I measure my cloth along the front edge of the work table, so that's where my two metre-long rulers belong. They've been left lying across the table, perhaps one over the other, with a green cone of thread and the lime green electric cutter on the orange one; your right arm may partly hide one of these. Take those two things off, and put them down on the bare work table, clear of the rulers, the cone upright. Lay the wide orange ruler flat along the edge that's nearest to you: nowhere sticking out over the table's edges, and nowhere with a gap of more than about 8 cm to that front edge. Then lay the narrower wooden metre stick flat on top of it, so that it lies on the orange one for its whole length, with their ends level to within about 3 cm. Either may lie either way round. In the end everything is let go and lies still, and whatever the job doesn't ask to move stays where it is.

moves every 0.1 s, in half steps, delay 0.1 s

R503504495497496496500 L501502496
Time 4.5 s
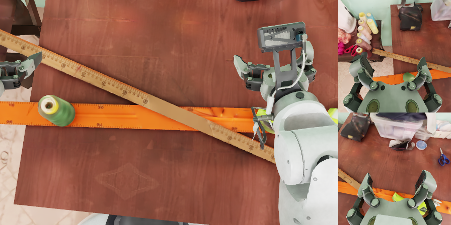C581 R546673308490557582599496515122e558670186 L425670308513557581599499486121e414666185

R507508491495490495500 L505502491
R513512484490482490500 L508504486
R520518476485476484500 L511504484
R526520475483474481494 L512506478498500500500
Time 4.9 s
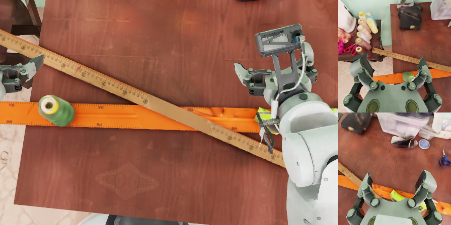C581 R547675306484562577596493525122e562670186 L426671307513557581599499486121e414666183

R528518475484474480494 L514506473
R528516475484474480493 L517508469496498501494
R528520475483472481500e577468511 L518510464496498501494
R526518475483472483495e585460512 L522510462498500500493
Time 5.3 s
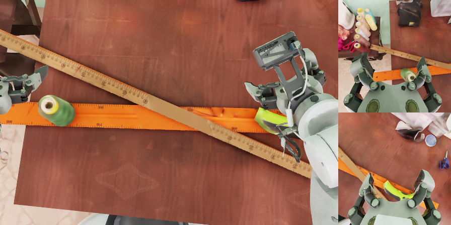C581 R550680300478573565588486545115e572666188 L428672301511558580599499487118e416666178

R530520475484472478500 L522512460
R528520473484472478495 L522514460496500501500
R524520474483472481500e578444515 L520514460
R524520476483472481495e584434518 L520514460496500499495
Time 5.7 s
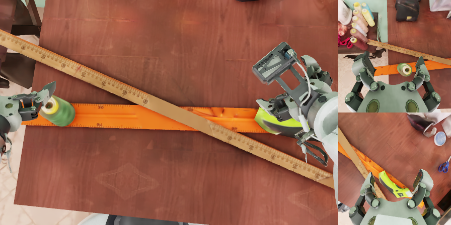C581 R554684294476582551574482564110e586659190 L432674294511560580599500487113e417664170

R532522474482472479500 L517516459498498498495
R530520473483470481495 L516518461498498500494
R526520473484472480500e554436521 L517522459
R526520475484472480495e557430525 L516522461496500501495
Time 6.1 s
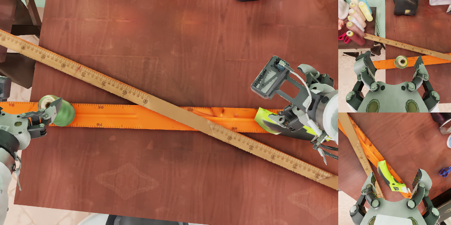C581 R558688289477591536557483581105e598648194 L435677286510561579599500488107e418660161

R532520472482470479500 L515522459
R530518475482472479495 L514520461496500501500
R524518476483472481500e525454528 L512524461
R522518474485472482495e525452528 L508522466
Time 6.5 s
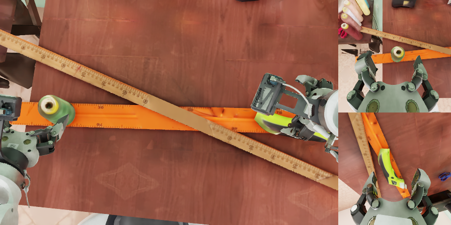C581 R563692283484597520536487592100e605639198 L437681279509562578599500488103e418656153

R529514477487474482500 L507520470496498501500
R518510485490484488500 L505514481
R510508490492488491500 L506508487500500498494
R510508490493486493500e511470518 L502506489500500500494
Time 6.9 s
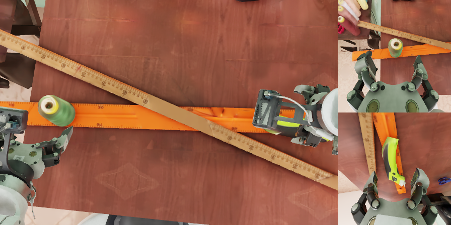C581 R567695278492599509520493598097e608633202 L438685274509564577599500488102e418653148

R508508488493488493500e514464520 L502508487
R517504491492490491500 L503506491
R509504494495492495500 L503504493
R507504495495492495500 L501506494
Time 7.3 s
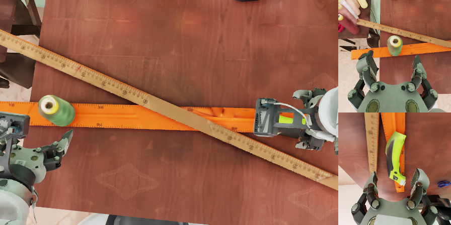C581 R568697276496600503512497599097e609629205 L439686272509564576599500488098e418651146

R507506493495492493500e507478515 L503506491
R505506493495492495500e509472517 L502508489
R512500498497494494500 L503506493
R507498503 L501504496
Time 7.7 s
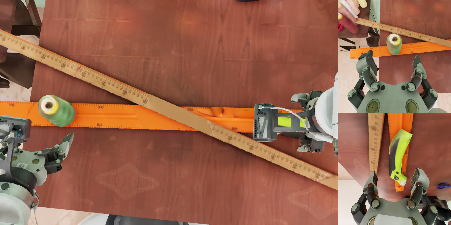C581 R569698274500600500506500600097e610626207 L439687271509564577599500488098e418650145

hold
hold
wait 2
R500514500500500500494 L501514516
R502526500500498500494 L503526532
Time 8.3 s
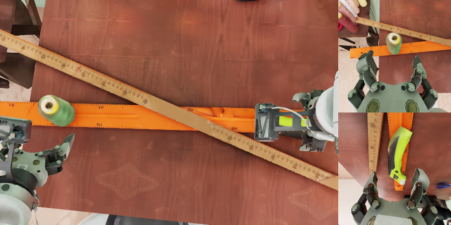C581 R570698275500600500505500600096e610626208 L439688271509564576599500488098e418650145

R502538498500498500493 L505534544500500500494
R500540498e501494506 L505534544500500500494
R499536496498498502500e502488510 L503528540
R506524501 L501522532
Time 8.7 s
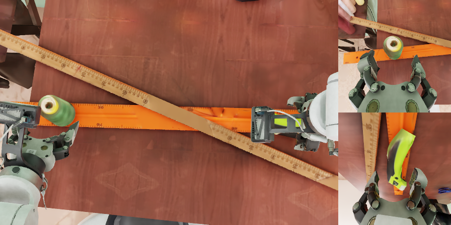C581 R569705275499600500504500600089e609627208 L440694278508564576599501488093e419655152

R507512503 L501512520
R502512500 L503510516
R500514500e501490508 L503510516
R500516498e502486510 L501512516
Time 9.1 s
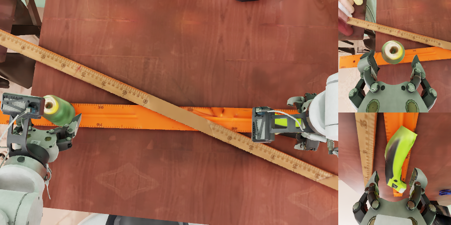C581 R570708275499600500504500600089e609627209 L441697282508564576599501489092e420658156

R506508501502498498500 L500510514
R507506503 L500508514
R502508500 L502506514
R502510498 L502506512
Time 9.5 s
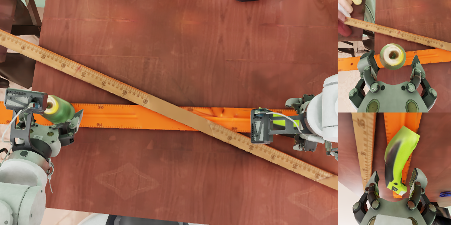C581 R570710275500600500503500600089e609625210 L441700285508564576599501488092e420659158

R500510498 L502506510
R500506498498500500460e501492508 L501504506500502498460
R500504498498500500460e501490508 L499500504500502498460
R504498501500500498460 L496498503500500500460
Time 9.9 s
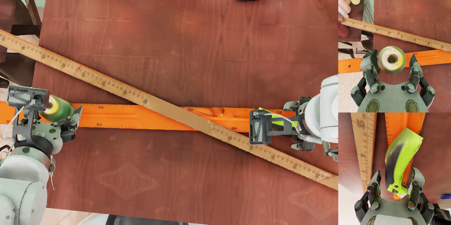C581 R570712275499600499502501600067e609625211 L441701286509564576599500488071e421660160

R503498504502500500460 L500500502500500500460
R502500502502500500460 L500500500500500500460
R500500500500500500460 L500500500500500500460
R500500500500500500460 L500500500500500500460
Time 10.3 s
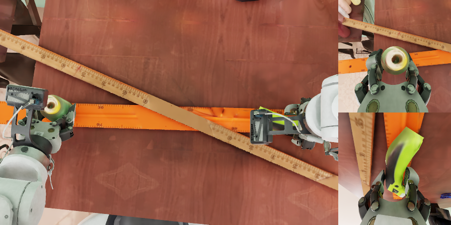C581 R570711275500600500502500600053e609624211 L441700286509564576599500488057e420660160

hold
hold
hold
hold
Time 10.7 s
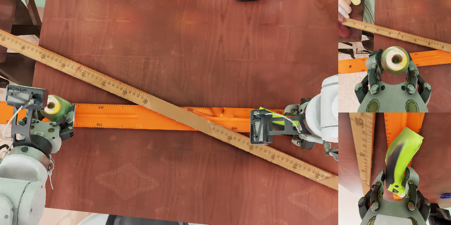C581 R570711275500600500502500600053e609624211 L441700286509564576599500488057e421660160

R500488500 L500488500
R500478500 L500478500
R500468502 L500466502
R501462504500500500460 L503462504
R501474504502500500460 L503472504
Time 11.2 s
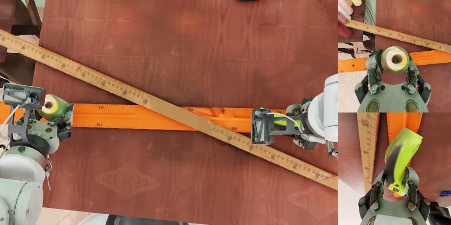C581 R570707274500600499503501600051e610623211 L441697286509565576599500488057e421660160

R503490506502500500460 L503486504
R502498502
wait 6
R494500511 L507500517
R486500525 L514500534
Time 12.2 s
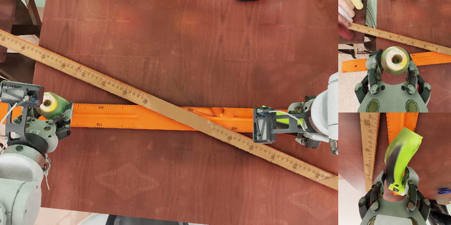C581 R570705275500600499503501600051e610622211 L441694287509564576599500488057e421661162

R476500541 L521500553500502500490
R470502548 L525500565
R471502543e480502548 L523498563500502500490
R469500546e478494552 L525498563500504500490
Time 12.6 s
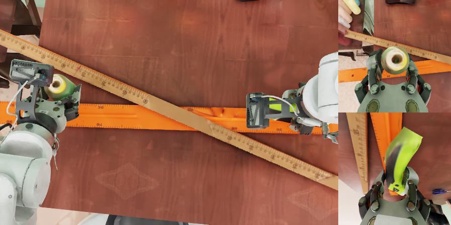C581 R566705283500600499503501600051e606626217 L445694297510565576599500487057e424665172

R473496555 L526500567
R470498560 L528500568
R467502554 L526500569502502500490
R466502552e467492554 L526500571500504500490
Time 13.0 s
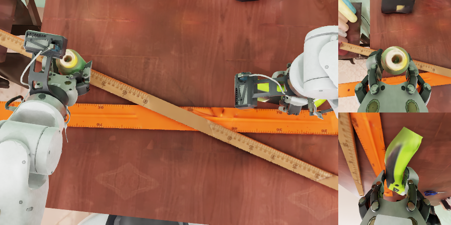C581 R561705293500600500503500600051e601626227 L451694310511565576599500485057e427667186

R470500550e469482554 L526498567
R483496533 L515498542
R488506524 L511506531
R489516518 L511514531500502500490
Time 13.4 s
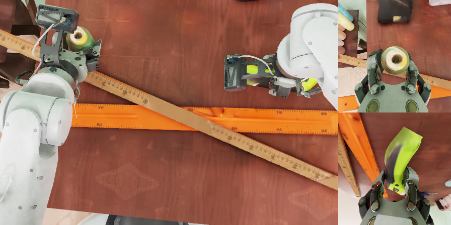C581 R557705301500600500503500600051e596624235 L455694320513565575599501483057e429667197

R489518518e482488525 L512514533
R490516514e486482525 L509512527
R498506511 L504506513
R499506506 L501510506
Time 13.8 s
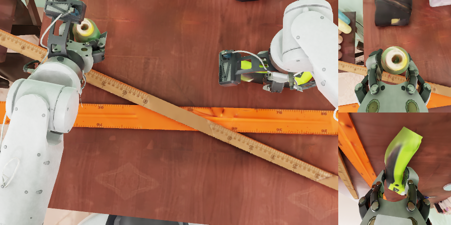C581 R555708304499600499503501600051e593623239 L457697326513565575598501482057e430667201

R498512500 L498516502
R500516500 L498518502
R500516498e495490509 L498516502
R500516498e496486511 L498516502e489500504
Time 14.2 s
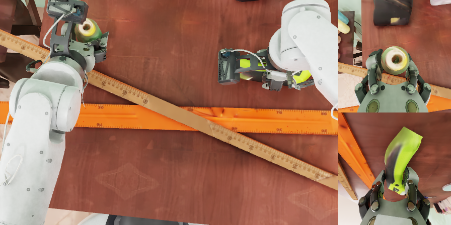C581 R555709305500600500503500600051e593624239 L457699326514564575598501482057e430666202

R502512500 L496514503e489500504
R500510500 L498512502
R500508498 L500506502
R499506496
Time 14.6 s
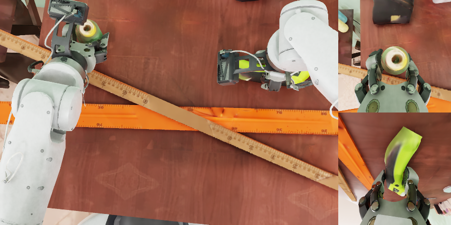C581 R554711305500600500503500600051e592622241 L457701327513565575598501482057e429666202

R499506496
R499506496
R501506496
R501506496
R499506496
R499506496
R501504496
R501504496
R501504496
R499504496
R499504496
R501504496500500500530 L498500500500500500529
R501504496500500500530 L500500500500500500529
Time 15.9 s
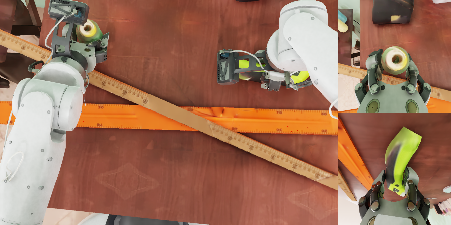C581 R554712305500600500503500600052e592622241 L457701327513565575598501482058e429666203

R501502496500500498526 L500500500500500500525
R501496504500500500508 L500502498500500500507
R499496504
R499496504
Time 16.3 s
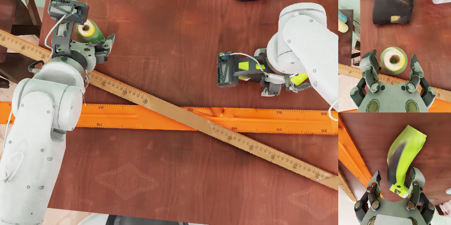C581 R555713304500600499503501600079e592622241 L457701327513564575598500482084e429666203

R499496504
hold
hold
hold
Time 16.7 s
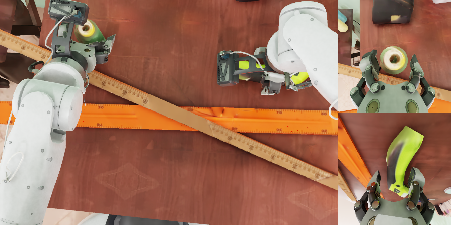C581 R554712305500600500503500600079e592622241 L457701327513564575598500482084e429667202

hold
R500482500 L496488489
R500464500 L494476479
R493434497 L493456459
R487416494 L492444442
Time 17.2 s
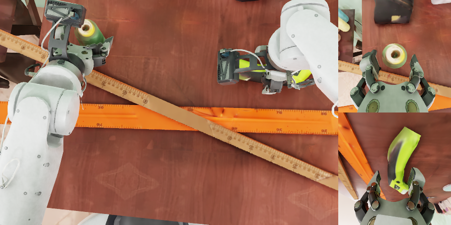C581 R554707304500600499503501600079e593620241 L456698323513564575598500482084e428667200

R465442484502508500495 L483442446
R447476473502516500495e499476508 L474450454
R439498462500514500500e494482511 L471454462
R439502464500512498494 L458462477
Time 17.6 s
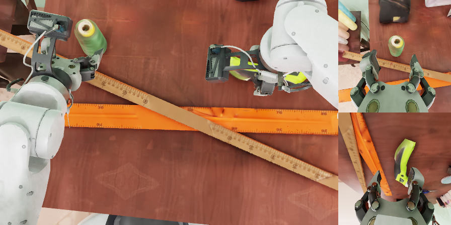C581 R546698300499600499511501599076e594615241 L453687313513564575598501482084e425667192

R437508462500512500494 L443468489
R434512460500512500500 L432472495
R436514456498512500493 L435476497
R434514456498512500494e477498520 L435476499
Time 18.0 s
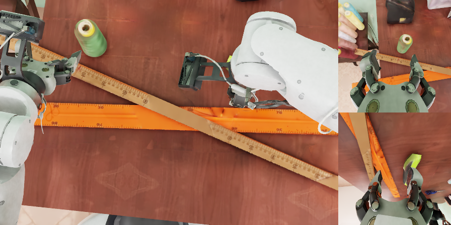C581 R534699294500600501522499598069e591615244 L443681311514564575598500482084e421667190

R436514458498512500500e473494523 L435478501
R441510463500510500494 L449480500
R446508469500510500494 L464484502
R454508469498508500500 L476488502
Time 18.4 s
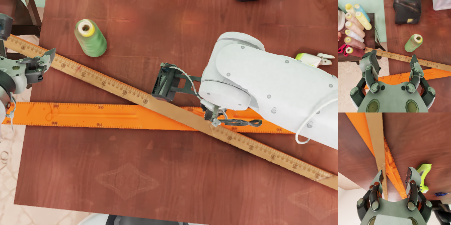C581 R522701287500600500532500595062e587615247 L432677311514565575598500482084e417667191

R463508474498506500500e479492518 L478492502
R472506480e482484515 L484494501
R482504489502502498500 L492496499
R484502491500504500500 L496496501
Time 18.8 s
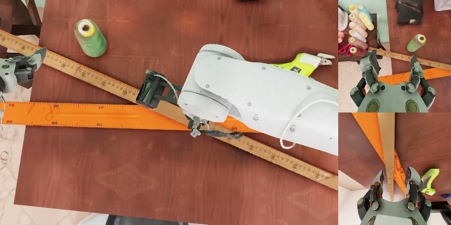C581 R516702283500600500536500593060e583615250 L429676311513564575598500482084e415667191

R484504489
R486504488500502500500e490486510
R486504488500504500500e488482512
R489502494
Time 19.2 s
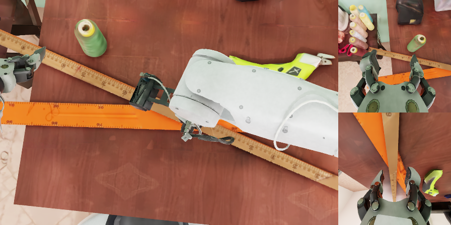C581 R513703281500600500539501592060e581614251 L428676311513564575598500482084e415667191

R489502494 Le488498500
R493502493 Le486498500
R497502494
R499502496e497490505
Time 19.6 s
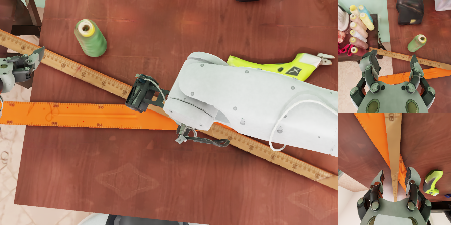C581 R511703280500600500540500592060e580613253 L428676311513565575598501482084e414667191

R499502496e497490505
hold
hold
hold
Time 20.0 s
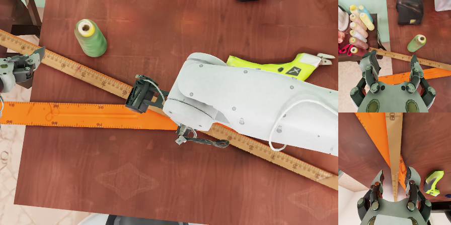C581 R511703280500600500539500592060e580612253 L428675311513564575598501482084e414667191

hold
hold
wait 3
R500514500
R500526500
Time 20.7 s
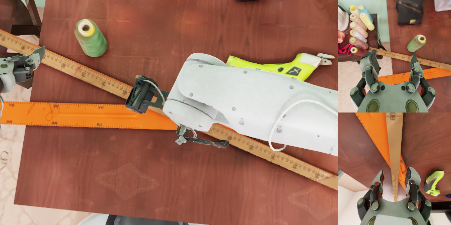C581 R511703280500600500539500592060e579612253 L428675311513564575598501482084e413667191

R502528500
R502524498
R502520500
R502518500
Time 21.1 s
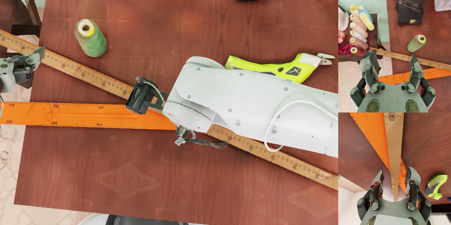C581 R511707280500600500540500592060e578614253 L428675311513564575598501482084e413667191

R502516500
R502516500e493498505
R502518498e493498505
R502510502
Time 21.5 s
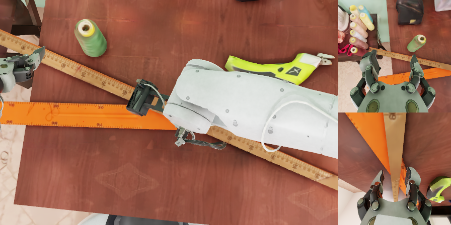C581 R511711279499600500539501592060e578614253 L428675311513564575598501482084e413667191

R502504502500502500460
R502502502500502500460
R502502502500502500460
R502502502500500500472
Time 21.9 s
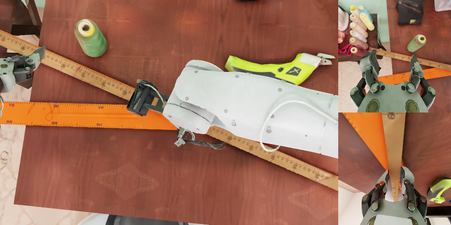C581 R511711280500600500540500592029e577614254 L428675311513564575598501482084e413667191

R502502500500500500473
R502502500500500500473
R502502500500500498473
hold
hold
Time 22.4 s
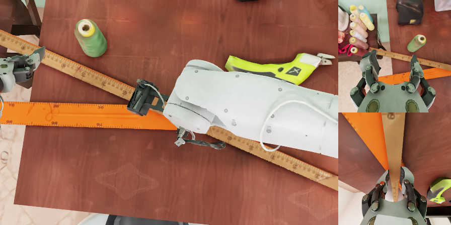C581 R511711280500600500540500592028e577614254 L428675311513564575598501482084e413667191

hold
hold
R500486500
R500472500
R498458500
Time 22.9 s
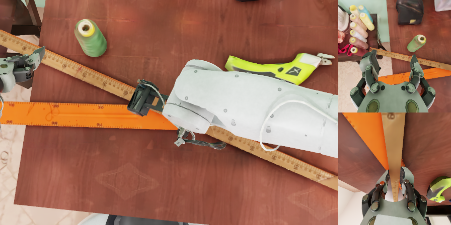C581 R512710279501600499540500592028e577614254 L428675311513564575598501482084e413667191

R495452505
R495468505
R495484505
R496494503
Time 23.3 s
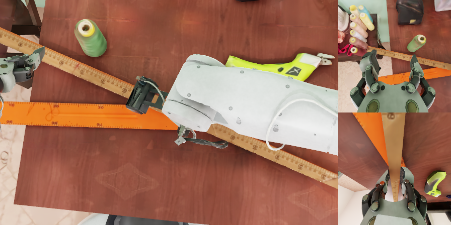C581 R511705280501600499540500592028e579611254 L428675311513564575598501482084e413667191

R496494501
R498496500
hold
hold
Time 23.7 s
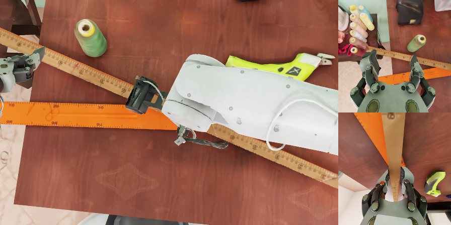C581 R511704280500600500540500592028e579611253 L428675311513564575598501482084e413667191

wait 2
R519498491500496502490
R537500479500494502490
R558502472500492498490
R565502467500488498490
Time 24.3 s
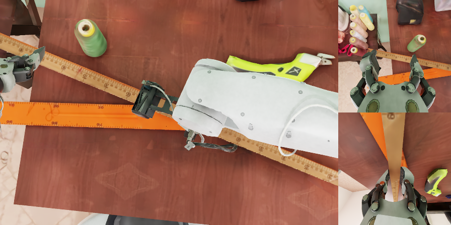C581 R516704277500600500537500593028e583610251 L428675311513564575598501482084e413667191

R569500464500488500490
R545500476
R545502478500494500490
R556500472500488500490
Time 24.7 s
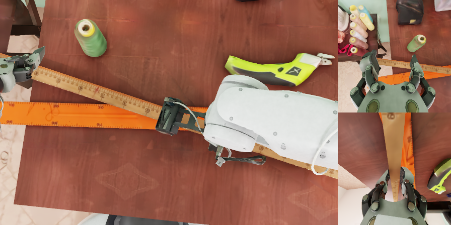C581 R526704271500600500530500595028e593608244 L428675311513564575598501482084e413667191

R571502462498488498490
R548500474500494500490
R548502474500494500490
R558504470500488500490
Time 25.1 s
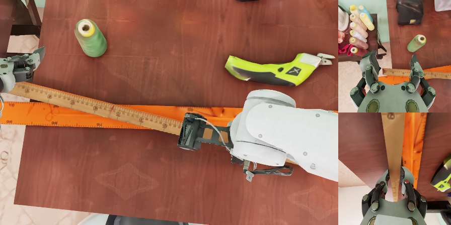C581 R537704266500600500523500597028e601606235 L428675311513564575598501482084e413667191

R569506462500488498490
R548502474
R541508477500496500490
R539512479500492500490
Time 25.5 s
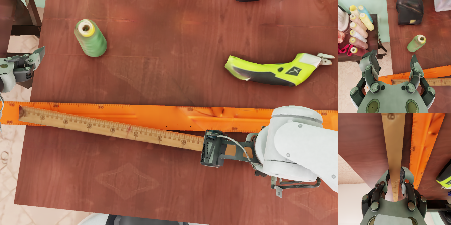C581 R547704260500600500515500599028e608605226 L428675311513564575598501482084e413667191

R540516475498492500490
R531512480
R522508486500498500490
R513512492
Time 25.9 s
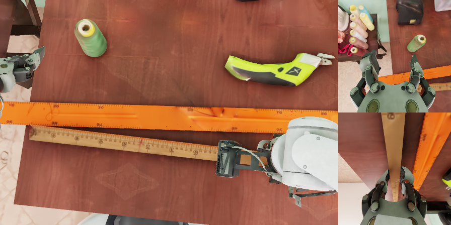C581 R554707257500600500511500599028e611605219 L428675311513564575598501482084e413667191

R507518495
R507520495
R505518493
R503518495
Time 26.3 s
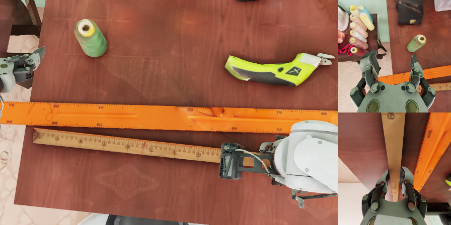C581 R555709256500600500510500599028e611606218 L428675311513564575598501482084e413667191

R505518495
R505516495e500514498
R503510495e499512496
R501506496
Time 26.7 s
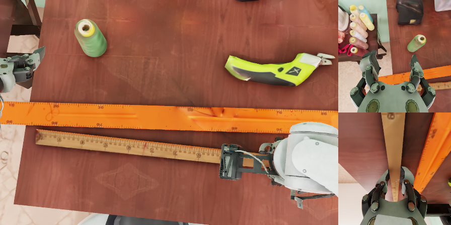C581 R555711256500600500510500599028e611607218 L428675311513564575598501482084e413667191

R502504498
R502502498
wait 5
R502502500500500500523
R502502500500500500523
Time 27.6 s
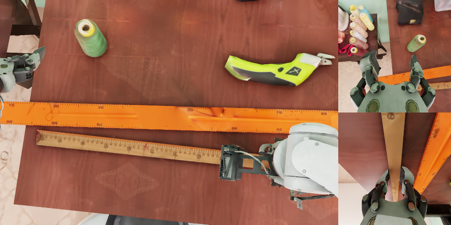C581 R555712256500600500510500599029e611607218 L428675311513564575598501482084e413667191

R502500500500500500520
R500500500500500500505
hold
hold
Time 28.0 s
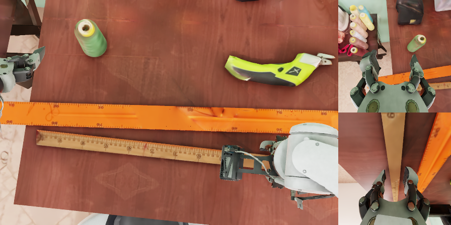C581 R556712256500600500510500599050e611607218 L428675311513564575598501482084e413667191

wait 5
R498480500
R496458501
R472454517500498500506
R451460533500498500506
R445468536
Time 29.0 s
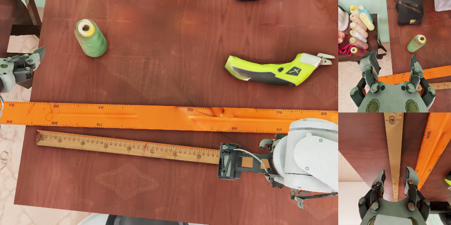C581 R553706256500600499510501599053e611606219 L428675311513564575598501482084e413667191

R444484538502496502507
R437496537502494500506
R431500538
R453500522e471514542
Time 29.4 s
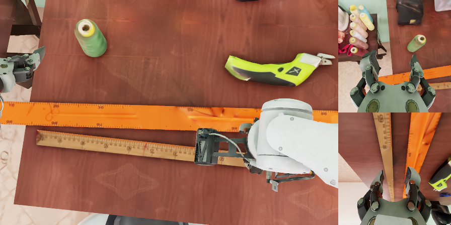C581 R541703264500600500508500600060e604606231 L428675311513564575598501482084e413667191

R455500524500496500507e470516536
R444504528500496500507
R431502536500496502505
R453500522
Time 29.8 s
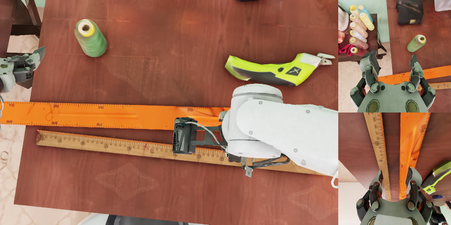C581 R531703269500600500506500600066e597608240 L428675311513564575598501482084e413667191

R455500524500498500507
R451502524500498500507
R448500527500496500505
R459500521
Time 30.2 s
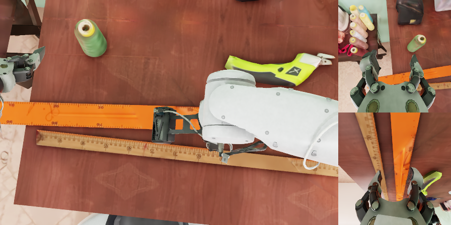C581 R522703275500600500505500600072e589610247 L428675311513564575598501482084e413667191

R470500515
R475502510
R479502508
R481500507e480490514
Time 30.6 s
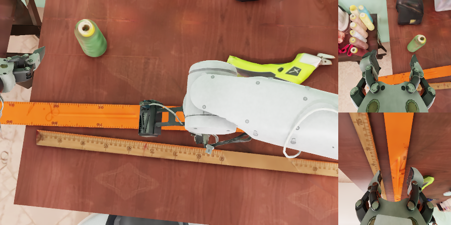C581 R516703278500600500504500600073e583610251 L428675311513564575598501482084e413667191

R485500507e482488513
R488498510
R488498510500498500500
R487498508
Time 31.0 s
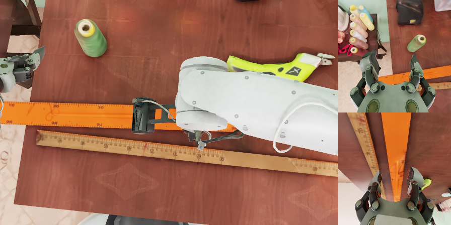C581 R513703279500600500504500600073e580609253 L428675311513564575598501482084e413667191

R489498506
R494498503
hold
hold
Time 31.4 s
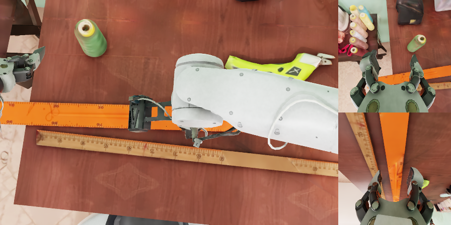C581 R511703280500600500503500600073e579610254 L428675311513564575598501482084e413667191

hold
R498514500
R500528500
R502530498
R502526498
R500520498
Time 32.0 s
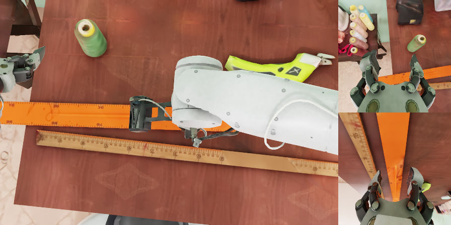C581 R511707280500600500503500600073e578611254 L428675311513564575598501482084e413667191

R500520498
R500518498
R502516498
R502516498
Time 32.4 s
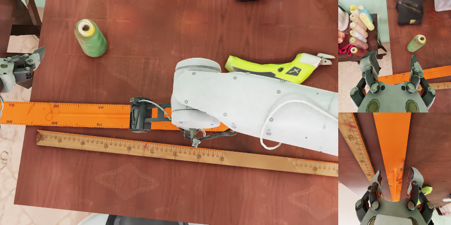C581 R511711280500600500503500600073e577613254 L428675311513564575598501482084e413667191

R500514498
R500510498500498500460
R500504498500498500460
R502502498500500500460
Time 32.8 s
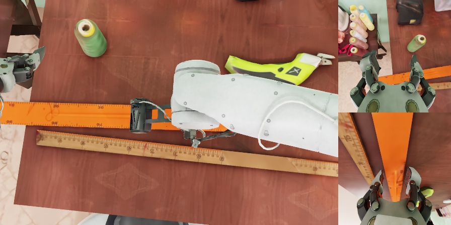C581 R511713280500600500503500600053e576614254 L428675311513564575598501482084e413667191

R502502498500500500460
R502502498500500500465
R500500498500500500482
R500500498500500500481
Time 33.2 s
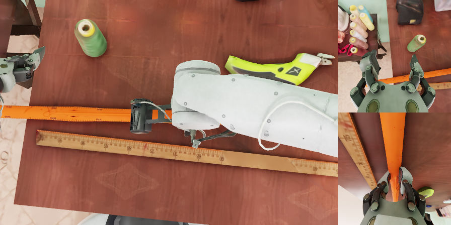C581 R511713280500600500503500600020e577614254 L428675311513564575598501482084e413667191

R500500500500500500481
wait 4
R500484500
R500468500
R499454504
R497448507
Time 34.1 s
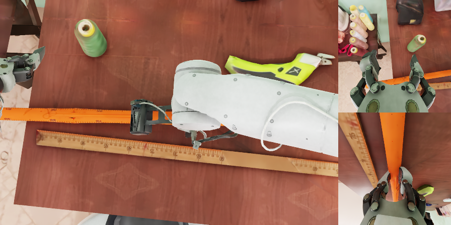C581 R512710279500600499503501600020e577613254 L428675311513564575598501482084e413667191

R497466505
R497484505
R498496502
R498496502
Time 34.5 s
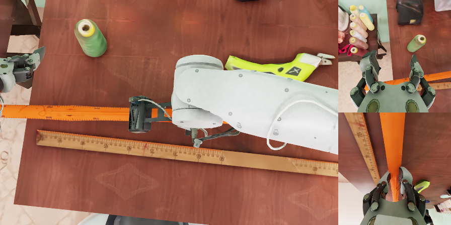C581 R511704280500600500503500600020e579610254 L428675311513564575598501482084e413667191

R498496502
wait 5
R512500486
R522500474
R537502457500502498490
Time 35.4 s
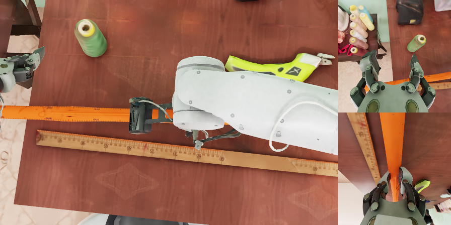C581 R512704278500600500503500600020e580610253 L428675311513564575598501482084e413667191

R546502446
R540502451
R543502452500504500490
R546500450
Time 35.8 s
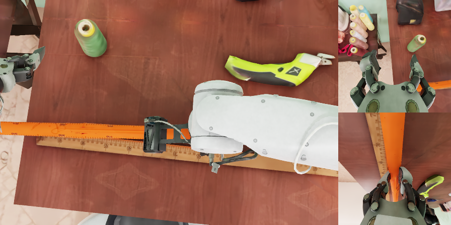C581 R519704269500600500504500600020e588609248 L428675311513564575598501482084e413667191

R547502443
R547502445498502500490
R551502445498504500490
R550502447
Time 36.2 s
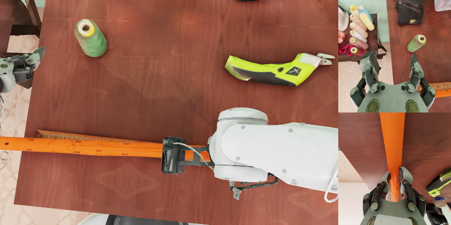C581 R528704259500600500505500600020e597608240 L428675311513564575598501482084e413667191

R549500445
R551500445500504500490
R550502447
R550504447
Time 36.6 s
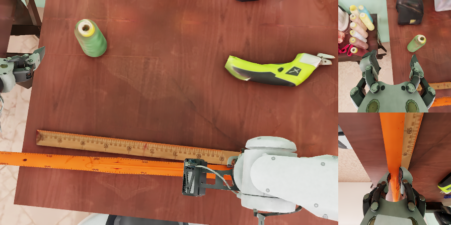C581 R538704248500600500507500600020e606607228 L428675311513564575598501482084e413667191

R552504447498504500490
R550504447
R531504468
R524508476500504500490
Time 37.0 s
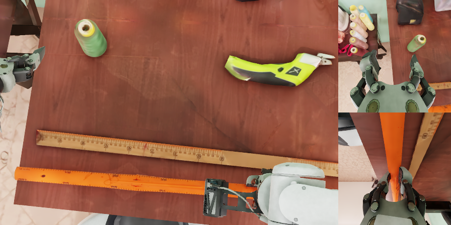C581 R547705239500600500508500600020e613607214 L428675311513564575598501482084e413667191

R524512476
R523516470
R520514472
R513508482
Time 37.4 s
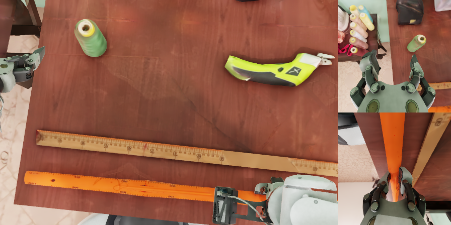C581 R552706236500600501509499600020e615607207 L428675311513564575598501482084e413667191

R506512487
R501516494
R503518493
R503518493
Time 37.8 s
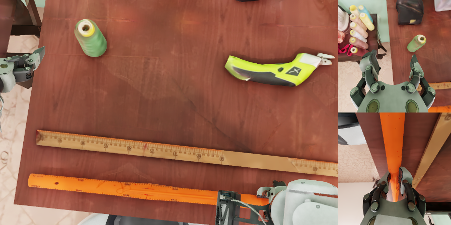C581 R553708234500600500509500600020e615607205 L428675311513564575598501482084e413667191

R503518493
R503518493
R503512495
R503506495
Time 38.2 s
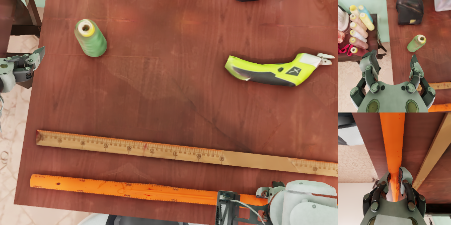C581 R553711234500600500509500600020e615607206 L428675311513564575598501482084e413667191

R503504495
R503504495
R503504495
R503502495
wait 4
R500500500500502500540
R500500500500502500540
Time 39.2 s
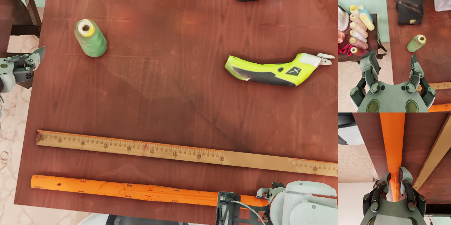C581 R553712233500600500509500600023e615607206 L428675311513564575598501482084e413667191

R498500500500500500540
R498500500500500502525
R498500500500500502511
hold
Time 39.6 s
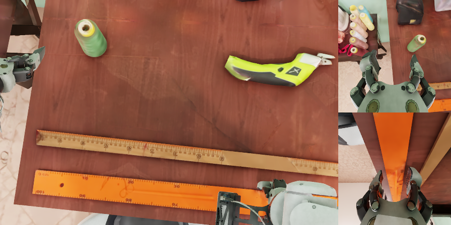C581 R553712233500600500510500600068e615607206 L428675311513564575598501482084e413667191

hold
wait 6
R500482500
R500466502
R501454532
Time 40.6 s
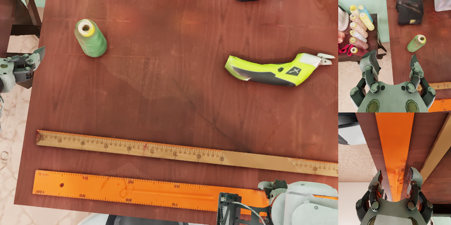C581 R553710233500600499509501600069e615607205 L428675311513564575598501482084e413667191

R504450562
R507468578504502499490
R506488570504502499490
R505500554502500500493
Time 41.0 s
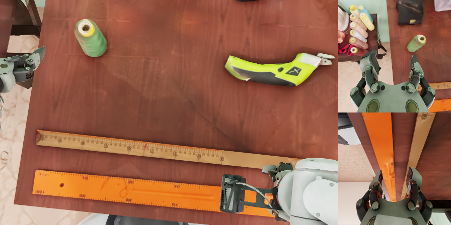C581 R554703242500600499510501599064e615605206 L428675311513564575598501482084e413667191

R503500544
R501500532
R500498526
R502498522
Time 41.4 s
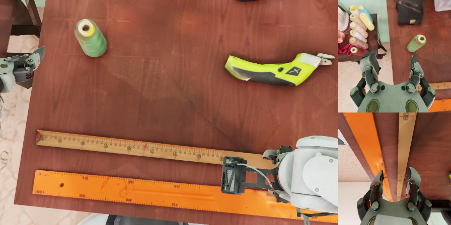C581 R555703250500600500510500599061e614605211 L428675311513564575598501482084e413667191

R501498520
R501500518
R501500518
R501498518
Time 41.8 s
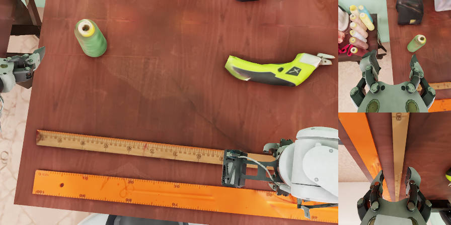C581 R555703253500600500510500599061e613605213 L428675311513564575598501482084e413667191

R501498516
R500498510
R499498506
R499498504
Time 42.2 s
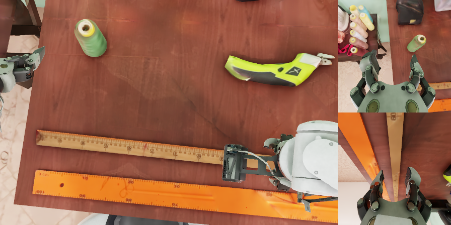C581 R555703255500600500510500599061e613605214 L428675311513564575598501482084e413667191

hold
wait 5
R500516500
R500528500
R503530493
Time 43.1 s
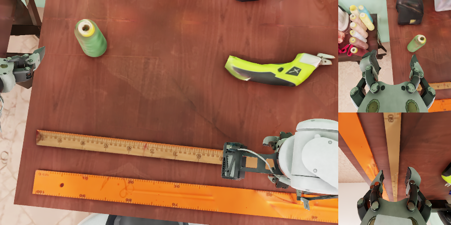C581 R555704256499600501510499599061e612605215 L428675311513564575598501482084e413667191

R503526493
R501522496
R501520496
R501518496
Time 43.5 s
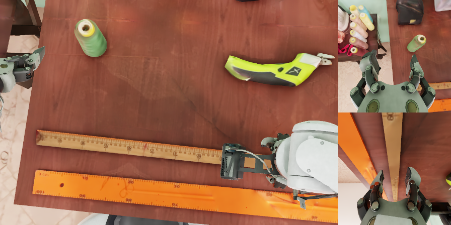C581 R555709256499600500510500599061e612606217 L428675311513564575598501482084e413667191

R501518496
R501516496
R501514496
R501510496498500498460
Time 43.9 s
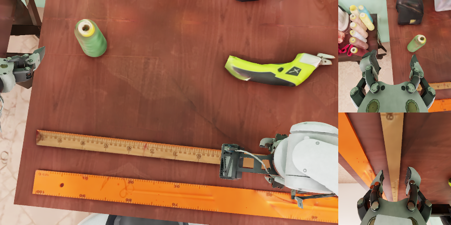C581 R555712256499600500510500599061e611607218 L428675311513564575598501482084e413667191

R501506496498500498460
R501502496500500500460
R501502496500500500471
R501502496500502500472
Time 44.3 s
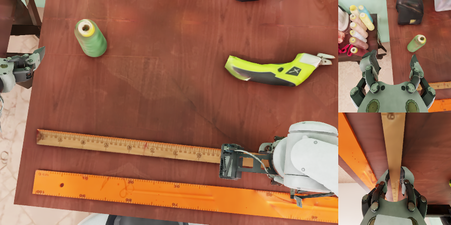C581 R555712256500600500510500599029e611607219 L428675311513564575598501482084e413667191

R501502496500500500472
R501502496498500500472
R501502496
hold
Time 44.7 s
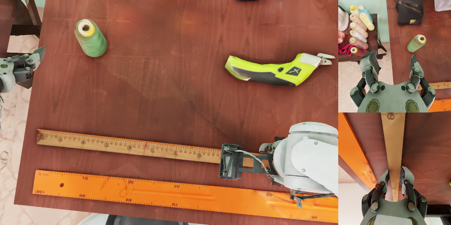C581 R555712256500600500510500599029e611607219 L428675311513564575598501482084e413667191

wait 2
R500484498
R500466498
R496452478
R493450457
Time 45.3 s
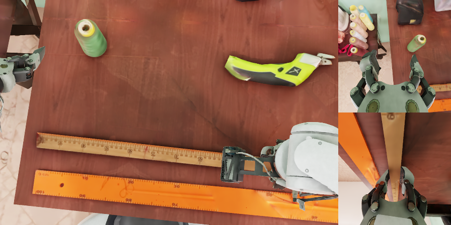C581 R556709253500600498510502599029e612606216 L428675311513564575598501482084e413667191

R492470442
R494490450
R497498456502498500490
R496500462
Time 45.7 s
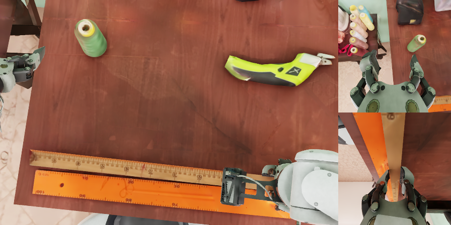C581 R555705243500600499510501600029e615605207 L428675311513564575598501482084e413667191

R496498474
R497502480
R498504486
R498504486
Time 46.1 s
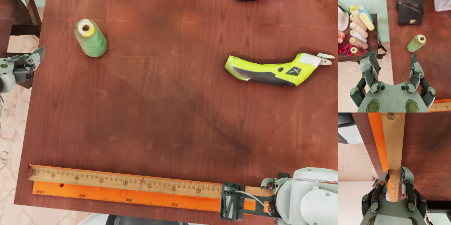C581 R554705237500600499509501600029e615606204 L428675311513564575598501482084e413667191

R498504490
R498504490
R498504490
R497504492
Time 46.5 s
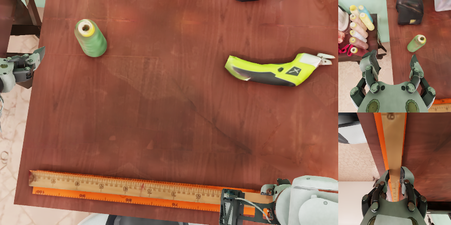C581 R554707234500600499509501600029e615606203 L428675311513564575598501482084e413667191

R497500496
hold
R499498504
R499498506
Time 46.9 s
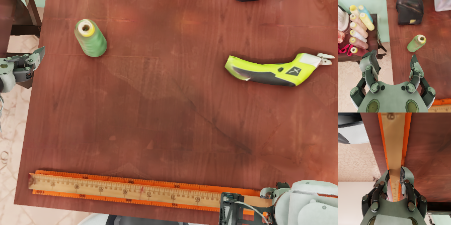C581 R554707233500600499509501600029e615606202 L428675311513564575598501482084e413667191

R499498506
R499498506
R499498504
R499498504
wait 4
R500506500
R498512498
R499516496
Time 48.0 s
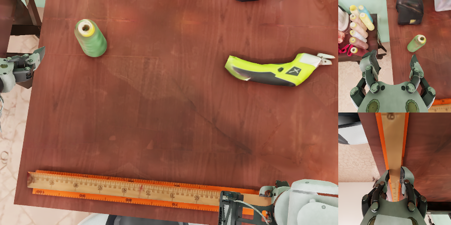C581 R554707234500600500509500600029e615606203 L428675311513564575598501482084e413667191

R499518494
R501518496
R501516496
R501510496
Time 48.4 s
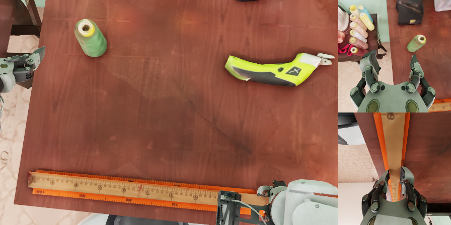C581 R553710234500600500509500600029e615607205 L428675311513564575598501482084e413667191

R501504496
R501502496
R501502496
R501502496
hold
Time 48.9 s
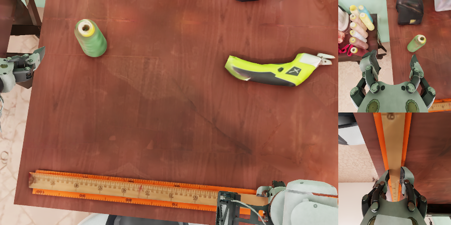C581 R553711234500600500509500600029e615607206 L428675311513564575598501482084e413667191

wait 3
R502500500500498500526
R502500500500498500526
R500500500500500500523
R498500500500500500506
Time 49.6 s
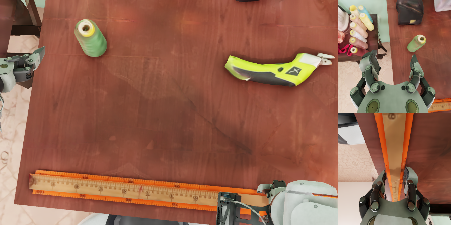C581 R553711233500600500509500600050e615607206 L428675311513564575598501482084e413667191

hold
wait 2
R501480504
R501460508
R500432535502502502510
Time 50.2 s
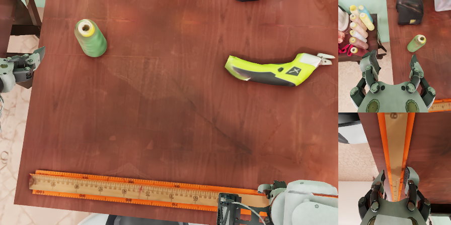C581 R554709233501600498508502600053e615607205 L428675311513564575598501482084e413667191

R501414553504502501510
R503406577506500501518
R504408583506500501513
R505426576506500499514
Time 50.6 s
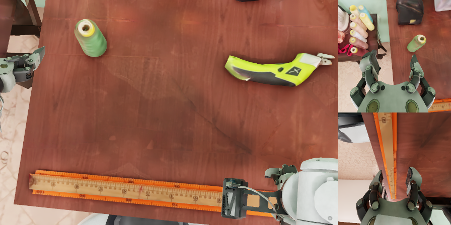C581 R554693241500600497508503600069e616604202 L428675311513564575598501482084e413667191

R504442560506500499508
R502468534504500499505
R501488516
R501498504
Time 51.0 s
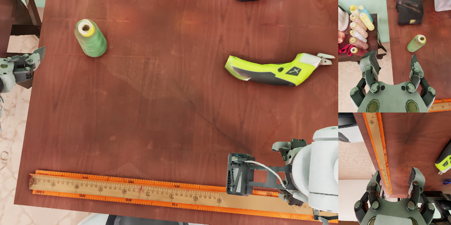C581 R554684250500600499509501600080e615602205 L428675311513564575598501482084e413667191

R501498504
R501498504
hold
hold
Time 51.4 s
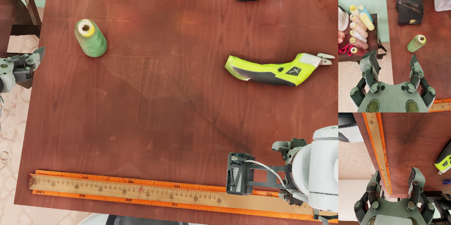C581 R554684250500600499509501600080e615602205 L428675311513564575598501482084e413667191

hold
hold
hold
hold
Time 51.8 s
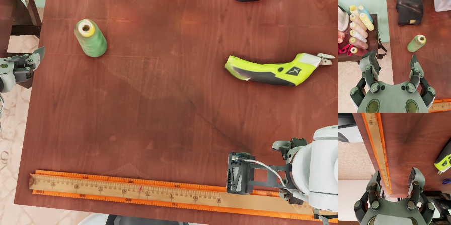C581 R554683251500600500509500600080e615602205 L428675311513564575598501482084e413667191

hold
hold
hold
hold
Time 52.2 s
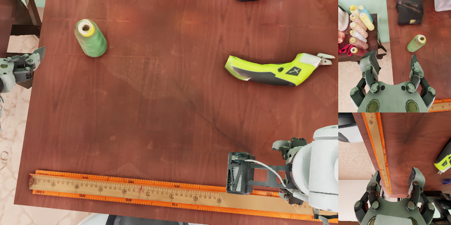C581 R554683251500600500509500600080e615602205 L428675311513564575598501482084e413667191

done
